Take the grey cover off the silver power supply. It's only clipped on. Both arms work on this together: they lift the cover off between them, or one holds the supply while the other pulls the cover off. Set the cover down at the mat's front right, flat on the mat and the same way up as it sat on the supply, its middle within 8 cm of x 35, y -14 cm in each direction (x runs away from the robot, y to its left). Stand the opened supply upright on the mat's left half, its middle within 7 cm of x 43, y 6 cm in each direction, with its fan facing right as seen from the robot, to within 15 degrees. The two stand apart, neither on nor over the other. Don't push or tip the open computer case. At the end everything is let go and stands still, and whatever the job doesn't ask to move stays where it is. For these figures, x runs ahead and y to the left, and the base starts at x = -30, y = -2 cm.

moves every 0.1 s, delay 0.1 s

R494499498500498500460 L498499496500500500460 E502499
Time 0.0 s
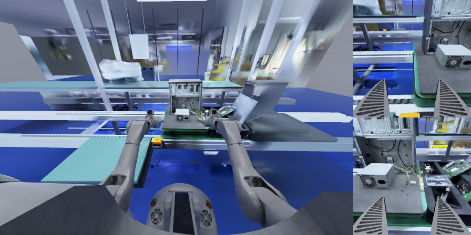C529 R563614441499545589600501501119e552591285 L455615443502547588600500498119e439591287 E500530

R489500497500497501460 L496499493501500499460
R476501493500493501460 L492501484501500498460
R465503489500490502485 L489501478501501497460
R474504490499493502493 L491502482501501498460
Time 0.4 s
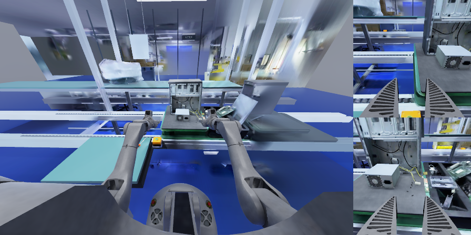C529 R556613440493544590600502507063e553591284 L453614439503546589600498497055e438593283 E500530

R474504490499493502500 L490503481501500498460
R466503489500490502500 L490501478501500497473
R462503488500489502500 L488500475501500497492
R475502492500493501500 L493502482
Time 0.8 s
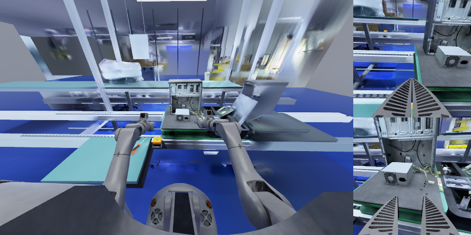C529 R544614437481544588598504519058e554593282 L448614432505544590600495497000e436596274 E500530

R474500492500493502500 L492503481501501498500
R467499490501491502500 L490501478501501497500
R462499489501489502500 L487501475501501497500
R474500492500492502500 L493501482
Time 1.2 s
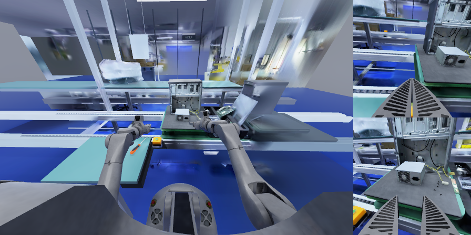C529 R534614434472543586596506528058e555593281 L445614425507543590600492496000e434598267 E500530

R475501492500493502500 L491502481501500498500
R467499491501491502500 L490500478502500497500
R462499490501489502500 L488500475502500497500
R475499493500493502500 L494501482
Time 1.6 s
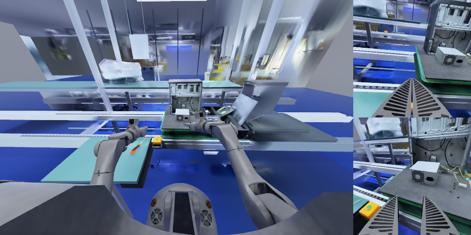C529 R520615430459542581591508541058e557594280 L440614416509541591599488496000e432599257 E500530

R475497494501493502500 L493501482501501498500
R466497491501490502500 L491499479501501497500
R462498490501489502500 L488500476501501497500
R475497494501493502500 L493500482
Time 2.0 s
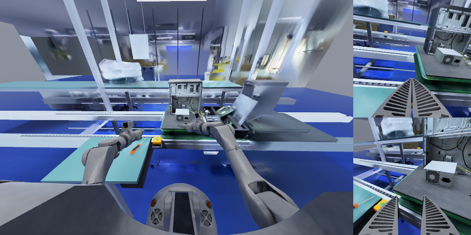C529 R508615426449541576585510552058e558594281 L436614408511539591599485495000e431599249 E500530

R474497494501493502500 L492500482502500498500
R467497491500491502500 L490499479502500497500
R463496490500489502500 L488501475501500497500
R474496494501492502500 L493500482501501498500
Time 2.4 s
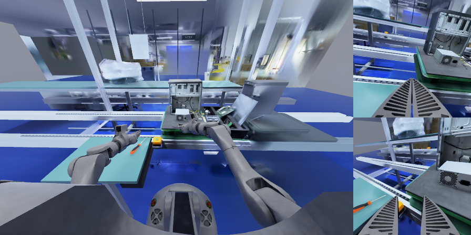C529 R496615423439540569578512561058e558593283 L431613401512537592598482494000e430598240 E500530

R475496495501493502500 L493500482501501498500
R469497492501492502500 L491499480502501497500
R468496492501491502500 L491500480502500497500
R473495493501492502500 L493500483
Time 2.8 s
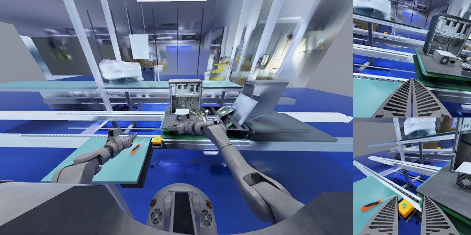C529 R485616420432538562571514570059e557591285 L427613393514535593597479493000e430597232 E500530

R479495496501494502500 L495500486501500498500
R482495496501495502500 L495499488
R484496496501496502500 L496500491
R487496497500497502500 L497499493501501499500
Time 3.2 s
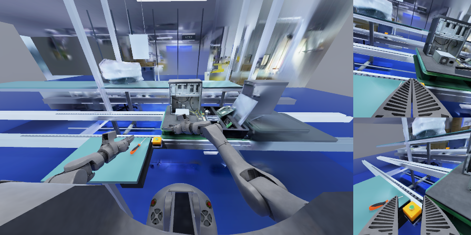C529 R478615418426537557565514575059e556590288 L425613388515534593597477493000e431596227 E500530

R489496497500497501500 L498498494
R490495497 L498500494
R490496498501498501500 L498500495
R491497498501497501500 L498498496500500499500
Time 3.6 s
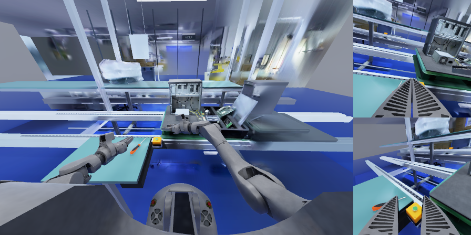C529 R474615417424536555563515577059e556589289 L424613386516533593597476492000e431595225 E500530

R491497497500497501500 L498498496
R493496498 L499499496
R495497499 L500500497
R496498499
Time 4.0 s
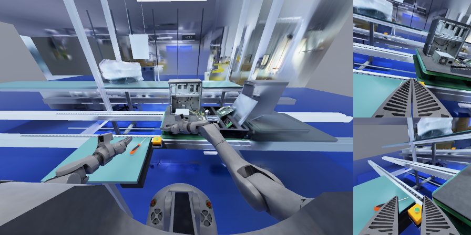C529 R472615417423536553561515578059e555589290 L423613385516533593597476492000e431595224 E500530

R497497499
R497497499
R497497498
R498498499
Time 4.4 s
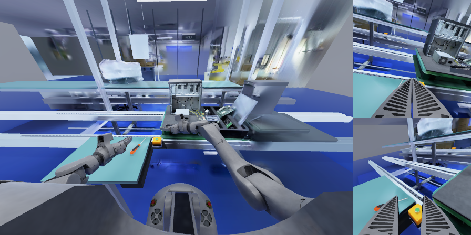C529 R472615417423536553561515578059e555589290 L423613385516533593597476492000e431594224 E500530

R499499499
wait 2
B505501495
B509502489
B514502485
B518503483
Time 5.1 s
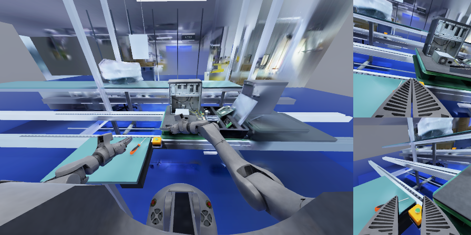C529 R472615417423535553561515578059e555589290 L423613385517533593597476491000e430594224 E500530

B521504482
B522505482
B522505482
B522505482
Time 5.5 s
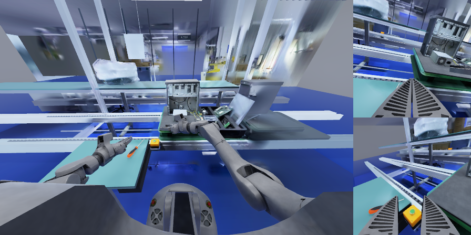C529 R471612416423535554561515577059e552586288 L422610384518533593596476490000e427592223 E500530

B522505481
B522505481
B522505481
B522505481
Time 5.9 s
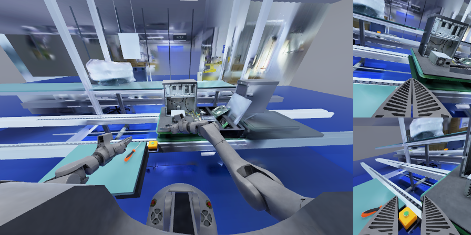C529 R474615414424535554562515577059e555589285 L424613383518533593596476490000e429595222 E500530

B522505482
B522505482
B522505482
B522505482
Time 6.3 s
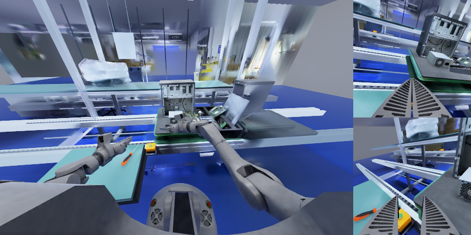C529 R470613415423535553561515578059e552587288 L421611383517533593597476491000e427593223 E500530

B522505482
B522505481
B522505481
B522505481
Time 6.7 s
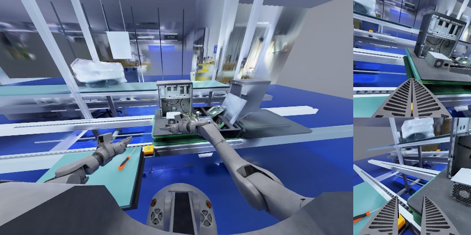C529 R476614419423535554561515577059e557589290 L427613387518533593596476490000e432594226 E500530

B522505482
B522505482
B522505482
B522505482
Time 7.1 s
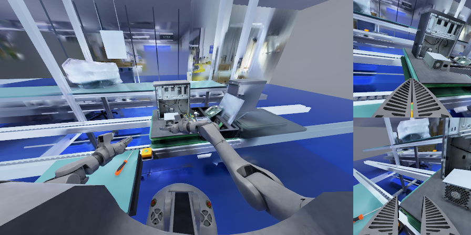C530 R469614418423535553561515578059e551588290 L420613386517533593597475491000e426594225 E500530

B522506481
B522506481
B522506482
B522505482
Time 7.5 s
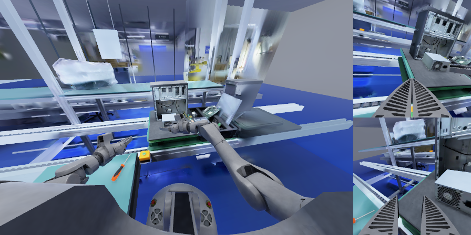C530 R471618416422535552560515579059e555592289 L422616383516533593597475493000e431598222 E500530

B521505482
B521505482
B521505482
B522505482
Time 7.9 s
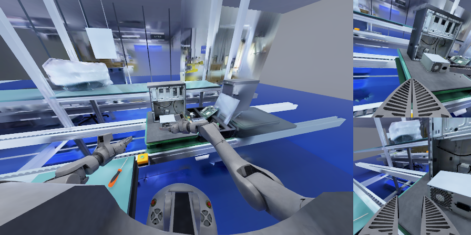C529 R474618415423535552560515578059e558592288 L425616383516533593597475492000e433598222 E500530

B522504481
B522504481
B522504481
B522504482
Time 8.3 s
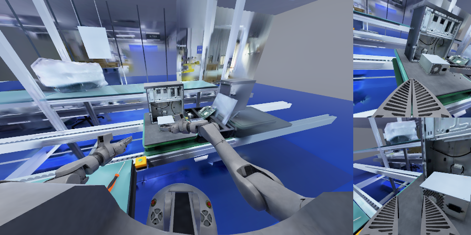C529 R472611415423535554561515578059e554585287 L423609383517533593596475491000e428591222 E500530

B522503482
B523503482
B523503482
B523503481
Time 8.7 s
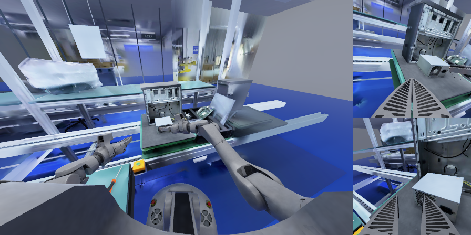C529 R477614415423535554561515577059e558588287 L428612384518533593596475490000e433594223 E500530

B523503481
B522503481
B522503482
B522503482
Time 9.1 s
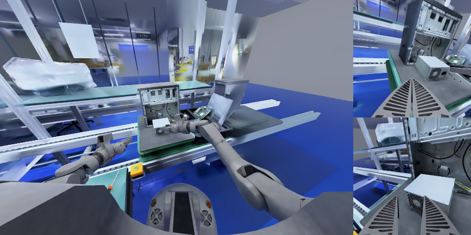C529 R472612415423535553561515578059e554586287 L423610383517533593597475491000e430592222 E500530

B522503482
B522503482
B522504482
B522504482
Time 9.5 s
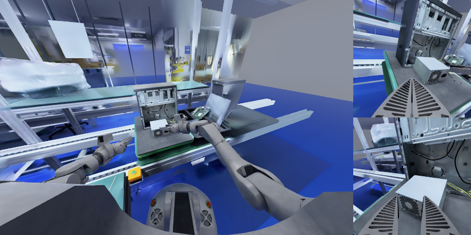C529 R470613419423535553561515578059e552587291 L421612387517533593597475491000e427593226 E500530

B523504481
B523503481
B523503481
B523503482
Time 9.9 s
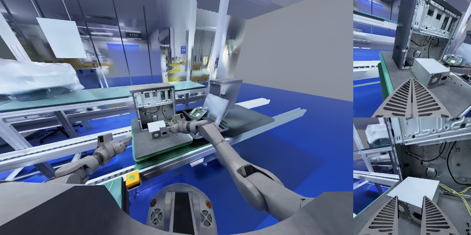C529 R470615416423535553560515578059e554589289 L422613383516533593597475492000e429595223 E500530

B522503482
B522504482
B522504481
B522504481
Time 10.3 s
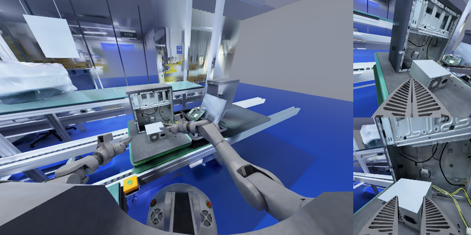C529 R472616414422535552560515579059e556590287 L423615381516533593597475492000e432596220 E500530

B523504481
B523503482
B523503482
B523503482
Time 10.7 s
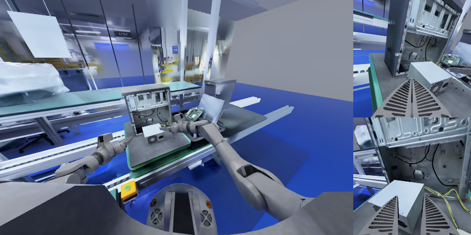C529 R474616417423535553560515578059e557590290 L425614385516533593597475492000e432596224 E500530

B522503482
B522504482
B522504482
B522504482
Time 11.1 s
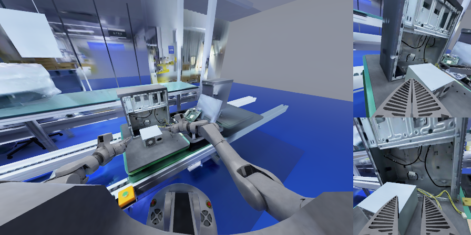C530 R470613412423535553561515578059e553588284 L422612380517533593597475491000e428593219 E500530

B523504482
B523504481
B523504481
B523503481
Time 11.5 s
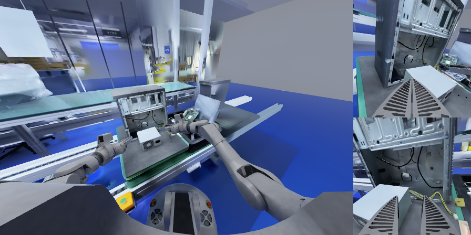C530 R471610415423535553561515578059e554585288 L423609383517533593597475491000e429590222 E500530

B517503487
B512502492
B508501496
hold
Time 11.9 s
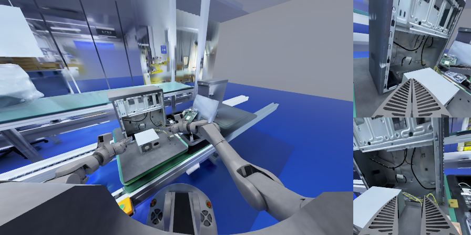C530 R470616415423535553561515578059e553590287 L421614383517533593596475491000e427596222 E500530

hold
hold
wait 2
R496504498 L500504499501499499500
R493508496501499500500 L500508498
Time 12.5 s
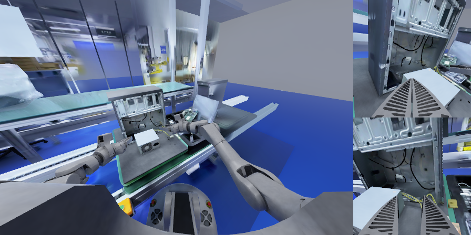C530 R470616415423535553561515578059e552590287 L421614383517533593596475491000e428596222 E500530

R489519494501498500500 L501520497500498499500
R488528493500498500500 L501528496
R490531493 L502531498
R493529495 L503530500
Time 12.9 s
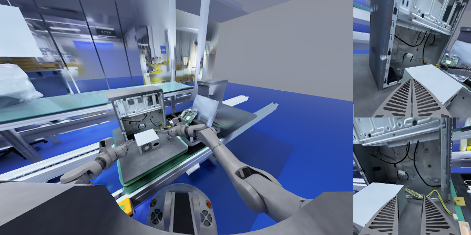C530 R466623413422534552559515579059e551591285 L422622382516532593596474493000e430596220 E500530

R492520495 L507521503
R491512494 L509512505
R491506492 L510505505
R492504490 L511501504
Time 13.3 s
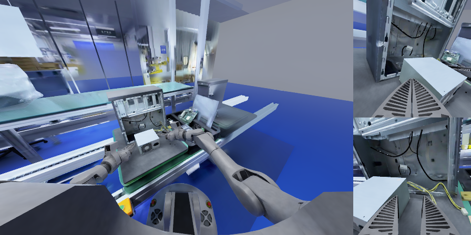C530 R463629411422534552559515579059e549591284 L425629383516532593596474493000e432596220 E500530

R492501490 L508497503
R492498489 L508494502
R492498490 L507493501
R491497491 L507492501
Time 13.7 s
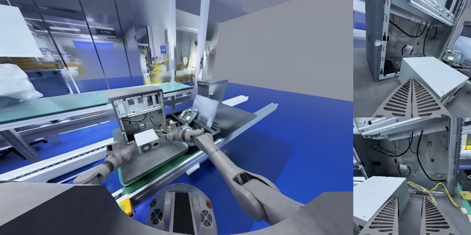C530 R463629410423535553561514578057e549592282 L425629383514533593597475495000e433597220 E500530

R489498490 L505493500
R487499489 L503493498
R486500488 L502494497
R486500488 L502494497
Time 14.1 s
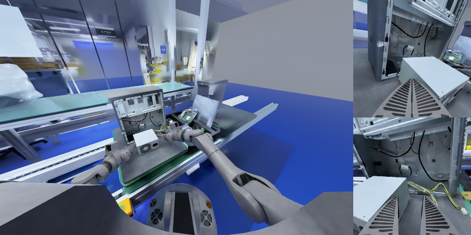C530 R461628409423535553561514578057e548593281 L424629382513534593597475495000e433596220 E500530

R487498489 L504493499
R488498489 L506492500
R490495490 L508490501
R491494491 L509489501
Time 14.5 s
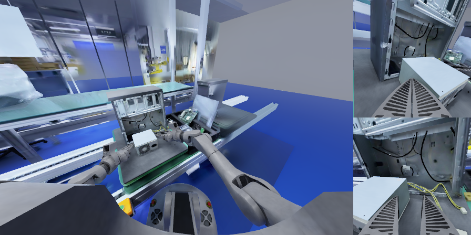C530 R460628408423535554561514578057e548593280 L422628381513534593597476495000e432596219 E500530

R491493492 L509487502
R491492492 L509487502
R492492492 L510487503
R492493492 L510488503
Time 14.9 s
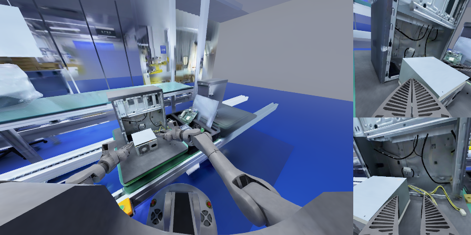C530 R459625407423535554561514578056e548593280 L422626381513534593597476495000e432596219 E500530

R492495492499497501500 L510490503
R492497493499497501500 L510491503502501498500
R492497493 L510492503502501498500
R493498492 L510493503502502499500e497499499
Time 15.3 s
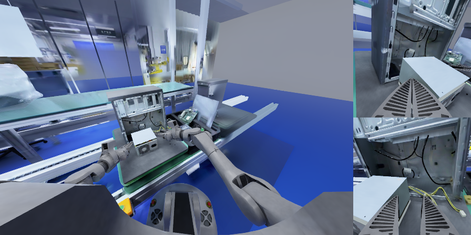C530 R459624407423535553561514578056e548593280 L422625381513534593597476496000e432596219 E500530

R493499492 L511494503502502499500e495499499
R493499492 L511494503502502499500
R493499492 L511494503502502498500
R493499492 L511494503502502498500
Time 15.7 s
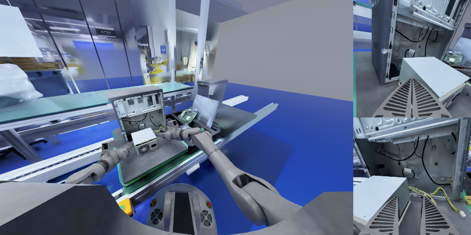C530 R459624407423535553561514578056e548593280 L422624381512534593597476496000e432595218 E500530

R493499492 L511494503502502498500
R493499492 L510494503502502498500
R493499492 L511494503501502498500
R493499492 L511494502501502498500
R493499492 L511494503502502499500
R493500492 L510494503502503499500
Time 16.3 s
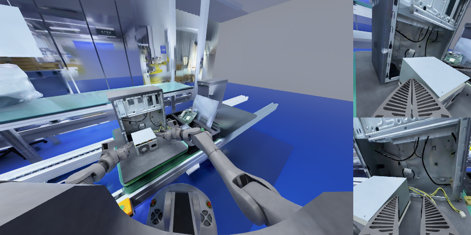C530 R459624407423535553561513578056e548593280 L422624381512534593597476496000e431595218 E500530

R493500492 L510494503502503498500
R493500492 L511494502501502498500
R493500492 L511494503
R493500492 L510494503
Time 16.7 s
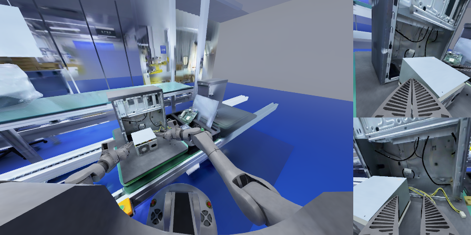C530 R459624407423535553560513578056e548593280 L422624381512534593597476496000e431595218 E500530

R493499492 L511494503502502499500
R493499493 L511494503502502499500
R493492492 L510487503502502499500
R493485492 L511479503502502498500
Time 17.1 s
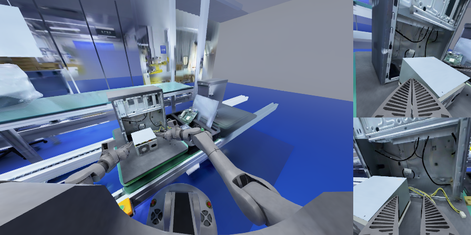C530 R459624407423535553560514578056e548593280 L422624381512534593597476496000e431595218 E500530

R492467493 L511462503502502498500
R492453493 L511448503502502498500
R492451493 L510445504502503499500
R493457493 L510451504502503499500
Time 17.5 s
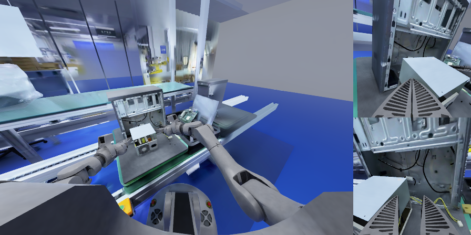C530 R459611407423535553560513579056e548592282 L422611381512534593597475496000e431596220 E500530

R501473493 L519466504502502499500
R509486493 L528480503502502499500
R520496491499497501500 L539490501502502498500
R526499489498496501500 L544494499
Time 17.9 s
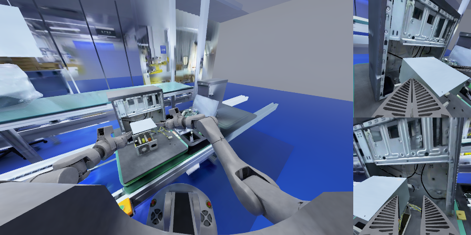C530 R464601408423535554561513578056e550591284 L427602381512533594597476496000e431597223 E500530

R529502488498496501500 L546496497
R515502488498497501500 L533496498
R515502488498497501500 L532495499501501499500
R522500488498497502500 L539495499
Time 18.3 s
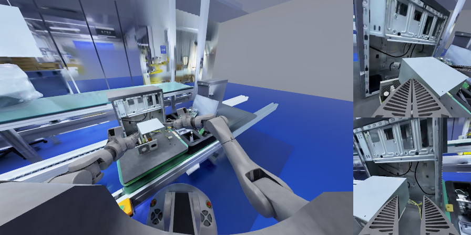C530 R476601407423535553560512579056e558592284 L439602380512533594597476497000e437597220 E500530

R528501488498496502500 L547495498
R515501488499496501500 L533496498
R515499488499496501500 L533494499501501498500
R522498488499496502500 L540494499e501498496
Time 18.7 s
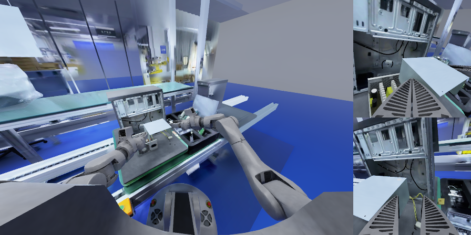C530 R487602406423536552559513579056e564593283 L450602379511533594597476497000e440597218 E500530

R527499489499496502500 L546494498e500498496
R515501489499497502500 L534495498502502499500
R516501489498497502500 L534496498
R522501488498496502500 L540496499501501498500
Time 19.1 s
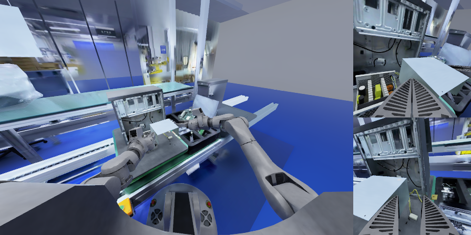C530 R499602405422535552559513580056e572592282 L463602378510533594597476498000e442596217 E500530

R527501489499496501500 L546497498
R516501489499496501500 L534496499501501498500e501501502
R512511489498497502500 L529506499e497499499
R514521489498497502500 L532516500
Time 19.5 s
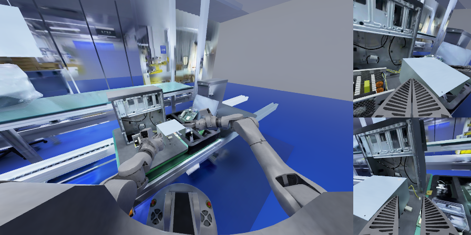C530 R511602404421535551558513581056e578592280 L474603377508533594597476500000e444596217 E500530

R506531489498497502500 L525527499
R496535490499497502500 L514531500
R491533490499497502500 L509528500
R488534491499497501500 L507528501
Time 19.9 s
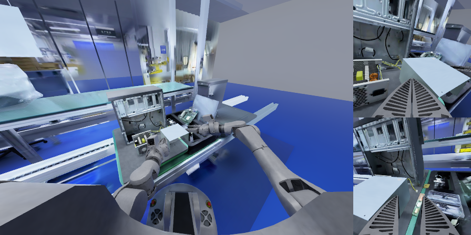C530 R516614404421535551557513581056e579593277 L479614377509533594597476500000e443596215 E500530

R487536493499497501500 L506531502
R487527493499497501500 L506522502
R487519494499497501500 L505513502
R486516496 L503510504
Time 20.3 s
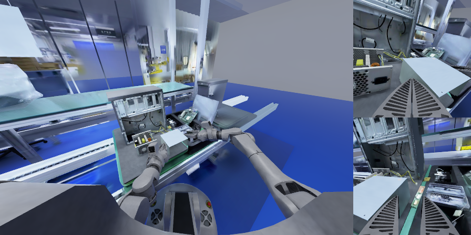C530 R514625404421535550557514581056e576594277 L478626377508534594597476500000e441595215 E500530

R488512497 L503507504
R490507497 L504502503
R492503497 L505499502
R492502496 L505497502
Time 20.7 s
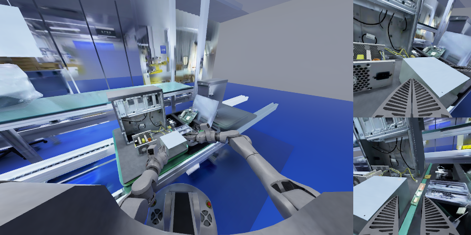C530 R513630405420534549557514581056e575594278 L476630377509533594597476499000e440595215 E500530

R497501501 L499497499
R502501506 L492497496
R504499507 L491494495
R506496508 L492494494
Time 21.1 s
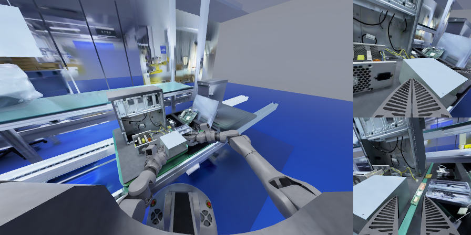C530 R513631405419534547555515582058e574593280 L476629377511532594597474498000e439595214 E500530

R505493505 L497490496500507502500
R504491503 L498485498500513504500
R504489502 L497480501501517506500
R505488502 L497477503501519506500
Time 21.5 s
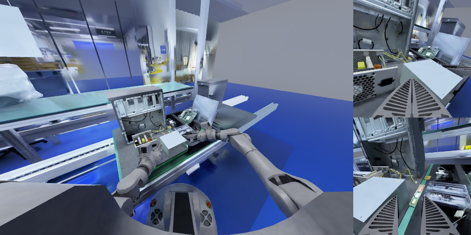C530 R514628407419534547554514583058e575592282 L473624376521532592596477486000e431593214 E500530

R506486502 L494479505500520506500
R506485502 L493482506500520506500
R507483502 L489486507501520506500
R507481502 L486491508501519506500
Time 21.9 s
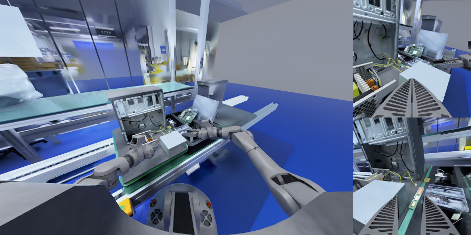C530 R515623407419534547554514583058e577591282 L471617377544534583590484460000e414590222 E500530

R507480503 L482496510501519506500
R507481503 L481498512501519506500
R505488502 L485497510501511505500
R505490502 L486496509501510504500
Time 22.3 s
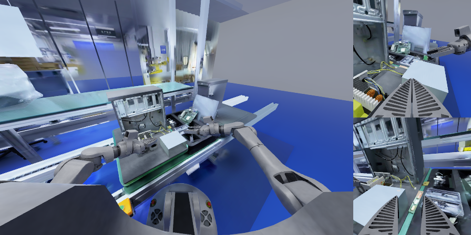C530 R517617407419534547554514583058e578590283 L465616379561537570578490438000e399583235 E500530

R505489502 L489498506501513504500
R505489502 L487497509501511504500
R504491502 L490498508501511504500
R504492502 L491498506501511504500
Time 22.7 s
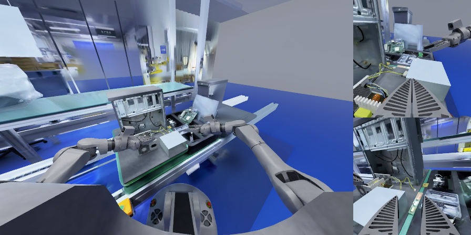C530 R518614407419534547554514583058e579590283 L461616381570540559567493426000e392578245 E500530

R504492502 L490498507501510504500
R503494501 L492498506501507503500
R503494501e507497501 L492498506501508503500
R503493501e508497501 L493499505501511504500
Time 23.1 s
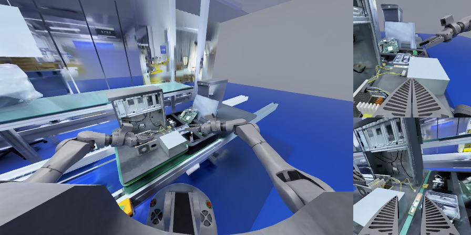C530 R519612407419534547554514583058e580589283 L459616382576542549556495418000e388573255 E500530

R504496502 L490497507502511504500
R502497502 L492496507502506503500e492483519
R501498501 L495497506e494488507
L496498502
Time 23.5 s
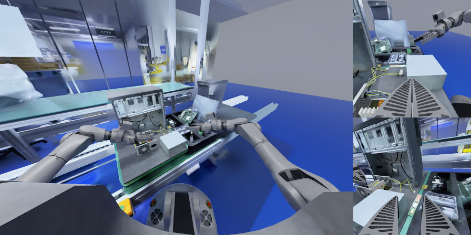C530 R520611408419534547554514583058e582589283 L457616383580544541547497412000e387568264 E500530

hold
hold
hold
hold
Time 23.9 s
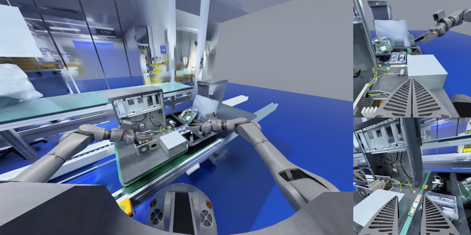C530 R520610408419534547554515583058e582589283 L457615383580545541547498412000e386567264 E500530

hold
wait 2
L501501500500500500540
L501502499500501500540
L501508498500502500540
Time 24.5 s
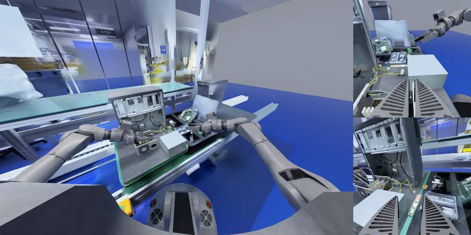C530 R520610408419534547555515583058e582589284 L457616383580545541546498411023e386567264 E500530

L500514498500503501531e497492507
L500511499500502501522e495489506
L496506502501500501509
L498508501
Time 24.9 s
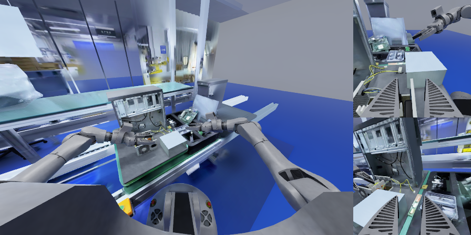C530 R520610408419534547555515583058e582589284 L457620382581545539544498410064e386565266 E500530

L500511500
L500510500
L500508500e497494504
L500507499e496491504
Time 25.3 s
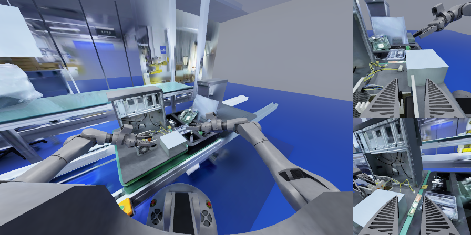C530 R520610408419534547555515583058e582589284 L457623382581545539544498410065e386565267 E500530

L497505500
L498505501
L500505500
L500503500
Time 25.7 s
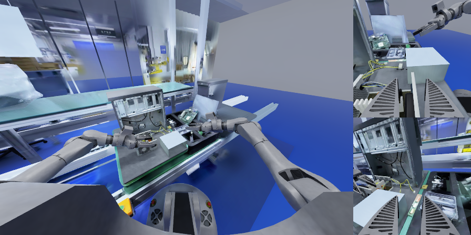C530 R520610408419534547555515583058e582589284 L457625383580545539544498410065e385563268 E500530

L500503499
L500502499
L501502499
L501502499
L501502499
hold
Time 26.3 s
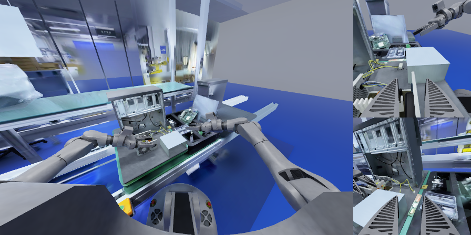C530 R520610408419534547555515583058e582589284 L457626383580545539544499410065e385564268 E500530

hold
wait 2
L500500500500500500460
L500500500500500500460
L500500500500500500460
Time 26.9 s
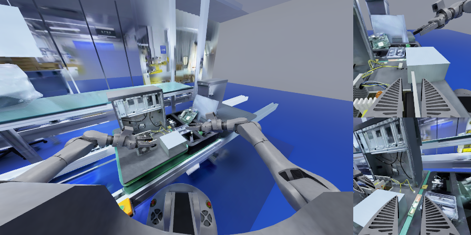C530 R520610408419534547555515583058e582589284 L457626383580545539544499410041e385564268 E500530

L500500499500500500466
L500500499500500500466
L500500500500500500466
hold
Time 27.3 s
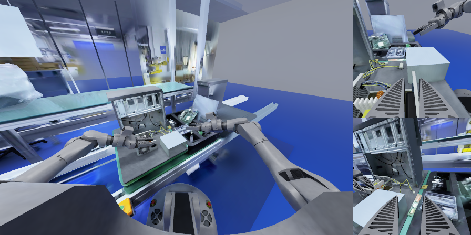C530 R520610408419534547555515583058e582589284 L457626383580545539544499410035e385564268 E500530

hold
L500496499
L499493499
L497488498
L495483498
L495486497501496499490
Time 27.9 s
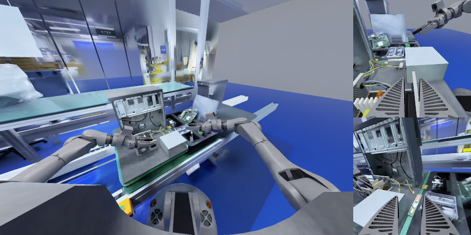C530 R520610408419534547555515583058e582589284 L456625382580546538544498410035e385563267 E500530

L495493495500493499490e491488480
L495499490499490499490e490488470
L493500488500487500490
L495502487500483500490
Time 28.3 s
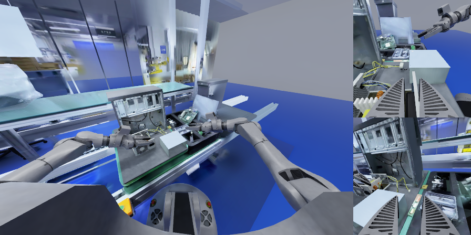C530 R520610408419534547555515583058e582589284 L453621381575545549555499416035e381559258 E500530

L498506484498482499490
L498505484498481499490
L497504485499480499490
L495502488499480498490
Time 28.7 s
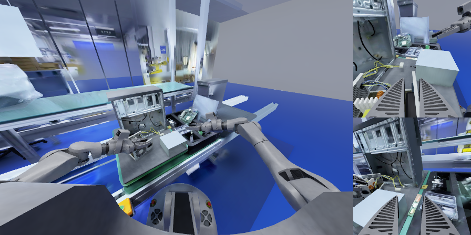C530 R520610408419534547555515583059e582589284 L450621379558545567575500434035e381560241 E500530

L493501491499481498490
L489498496500480499490
L487497499501480499490e520522476
L488497502501480498490
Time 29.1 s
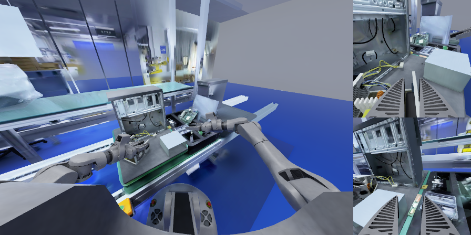C530 R520610408419534547555515583059e582589284 L446623377537546581591500458035e386566229 E500530

L488496505501480499490
L489493509501480499490
L489491512501480499490
L490491514502479500490
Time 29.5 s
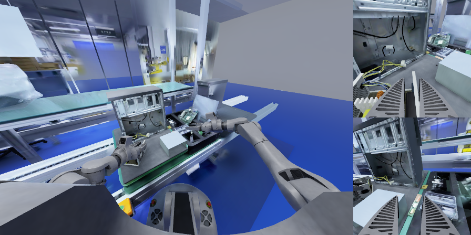C530 R520610408419534547555515583059e582589284 L441624378513547587599499486035e395576225 E500530

L491490515502479500490
L490490514502480499490
L487489514503479500490
L487492512502480500490
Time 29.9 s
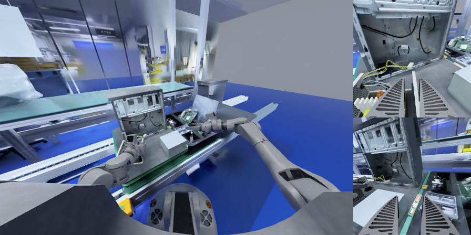C530 R520610408419534547555515583059e582589284 L437624383487546588599499515035e408590231 E500530

L488493511502481499490
L488493510502483499490e550522519
L491495508502486499490e550518514
L496501504501491499490
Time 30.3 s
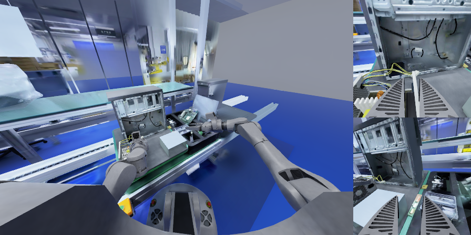C530 R520610408419534547555515583059e582589284 L432623386466545583592500538035e425598239 E500530

L499504503500495499490
L495501502501496500490e520504500
L496500502e521503497
L499505500
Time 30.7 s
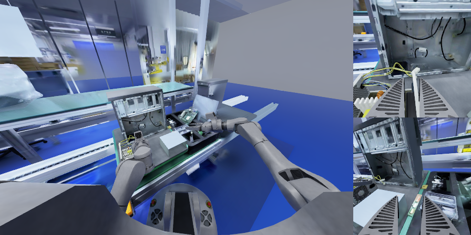C530 R520610408419534547555515583059e582589284 L432624387461545580590499544035e434601240 E500530

L498505500
L496502500
L497501500e511501496
L497500500e511501496
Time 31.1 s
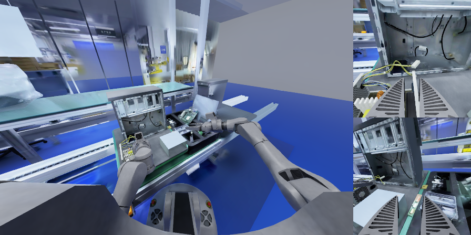C530 R520610408419534547555515583059e582589284 L432626388461545580589499545035e437601239 E500530

L498501499
L498501499
L497501499
L497500499
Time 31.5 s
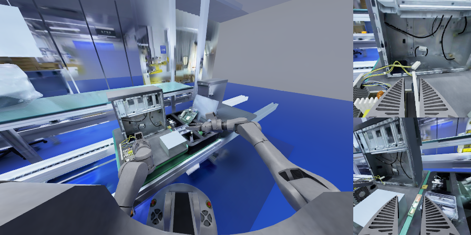C530 R520610408419534547555515583059e582589284 L432626388460545580589498545035e439602238 E500530

L498500499
L498501499
L498501499
L498500499
L498500499500500500532
L498500499500500500532
L498501499500500500530
L501500500500500500506
hold
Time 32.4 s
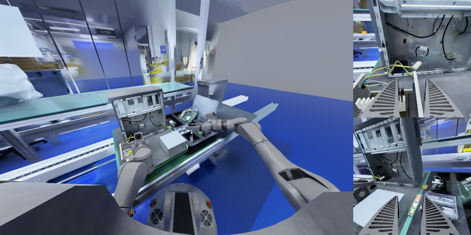C530 R520610408419534547555515583059e582589284 L431626387460545580589498545065e439602238 E500530

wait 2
L501496500
L501493500
L500480500
L500469500500502500500
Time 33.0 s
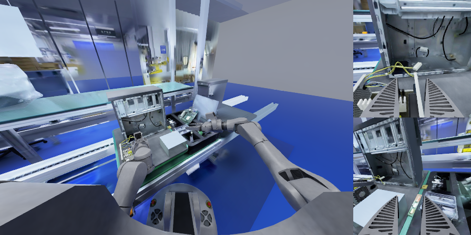C530 R520610408419534547555515583059e582589284 L431624387460545580589499545065e439602238 E500530

L495461498500506499500e500500502
L490458495500510499500e491499499
L492469495500509500500
L495478496501508501500
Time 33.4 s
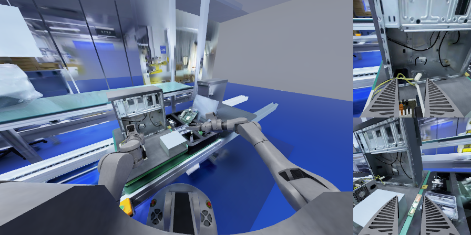C530 R520610408419534547555515583059e582589284 L428610386467545583593498537065e438602239 E500530

L498490498500504500500
L500497498
L502500500
hold
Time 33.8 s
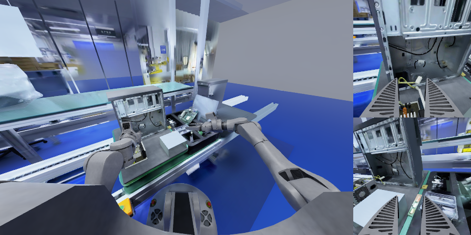C530 R520610408419534547555515583059e582589284 L427606385471545584594499533065e435601239 E500530

L502499501
hold
hold
hold
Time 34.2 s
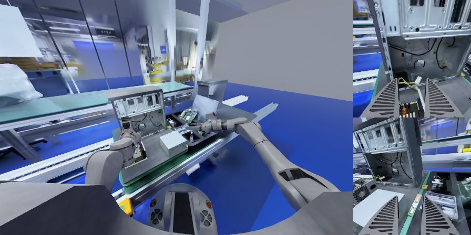C530 R520610408419534547555515583059e582589284 L427606385471545585594499533065e435601239 E500530

hold
hold
hold
hold
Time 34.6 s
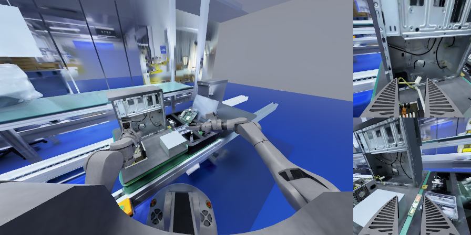C530 R520610408419534547555515583059e582589284 L427606385471545585594499533065e435601239 E500530

hold
hold
hold
hold
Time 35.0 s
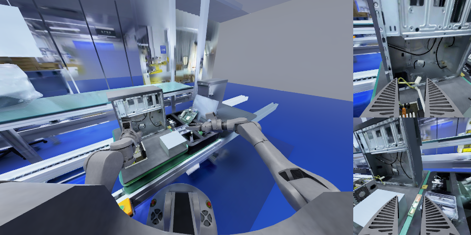C530 R520610408419534547555515583059e582589284 L427606385471545585594499533065e435601239 E500530

hold
hold
hold
hold
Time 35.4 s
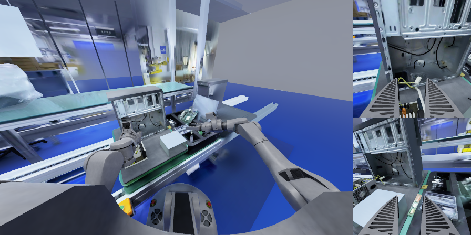C530 R520610408419534547555515583059e582589284 L427606385471545585594499533065e435601239 E500530

done
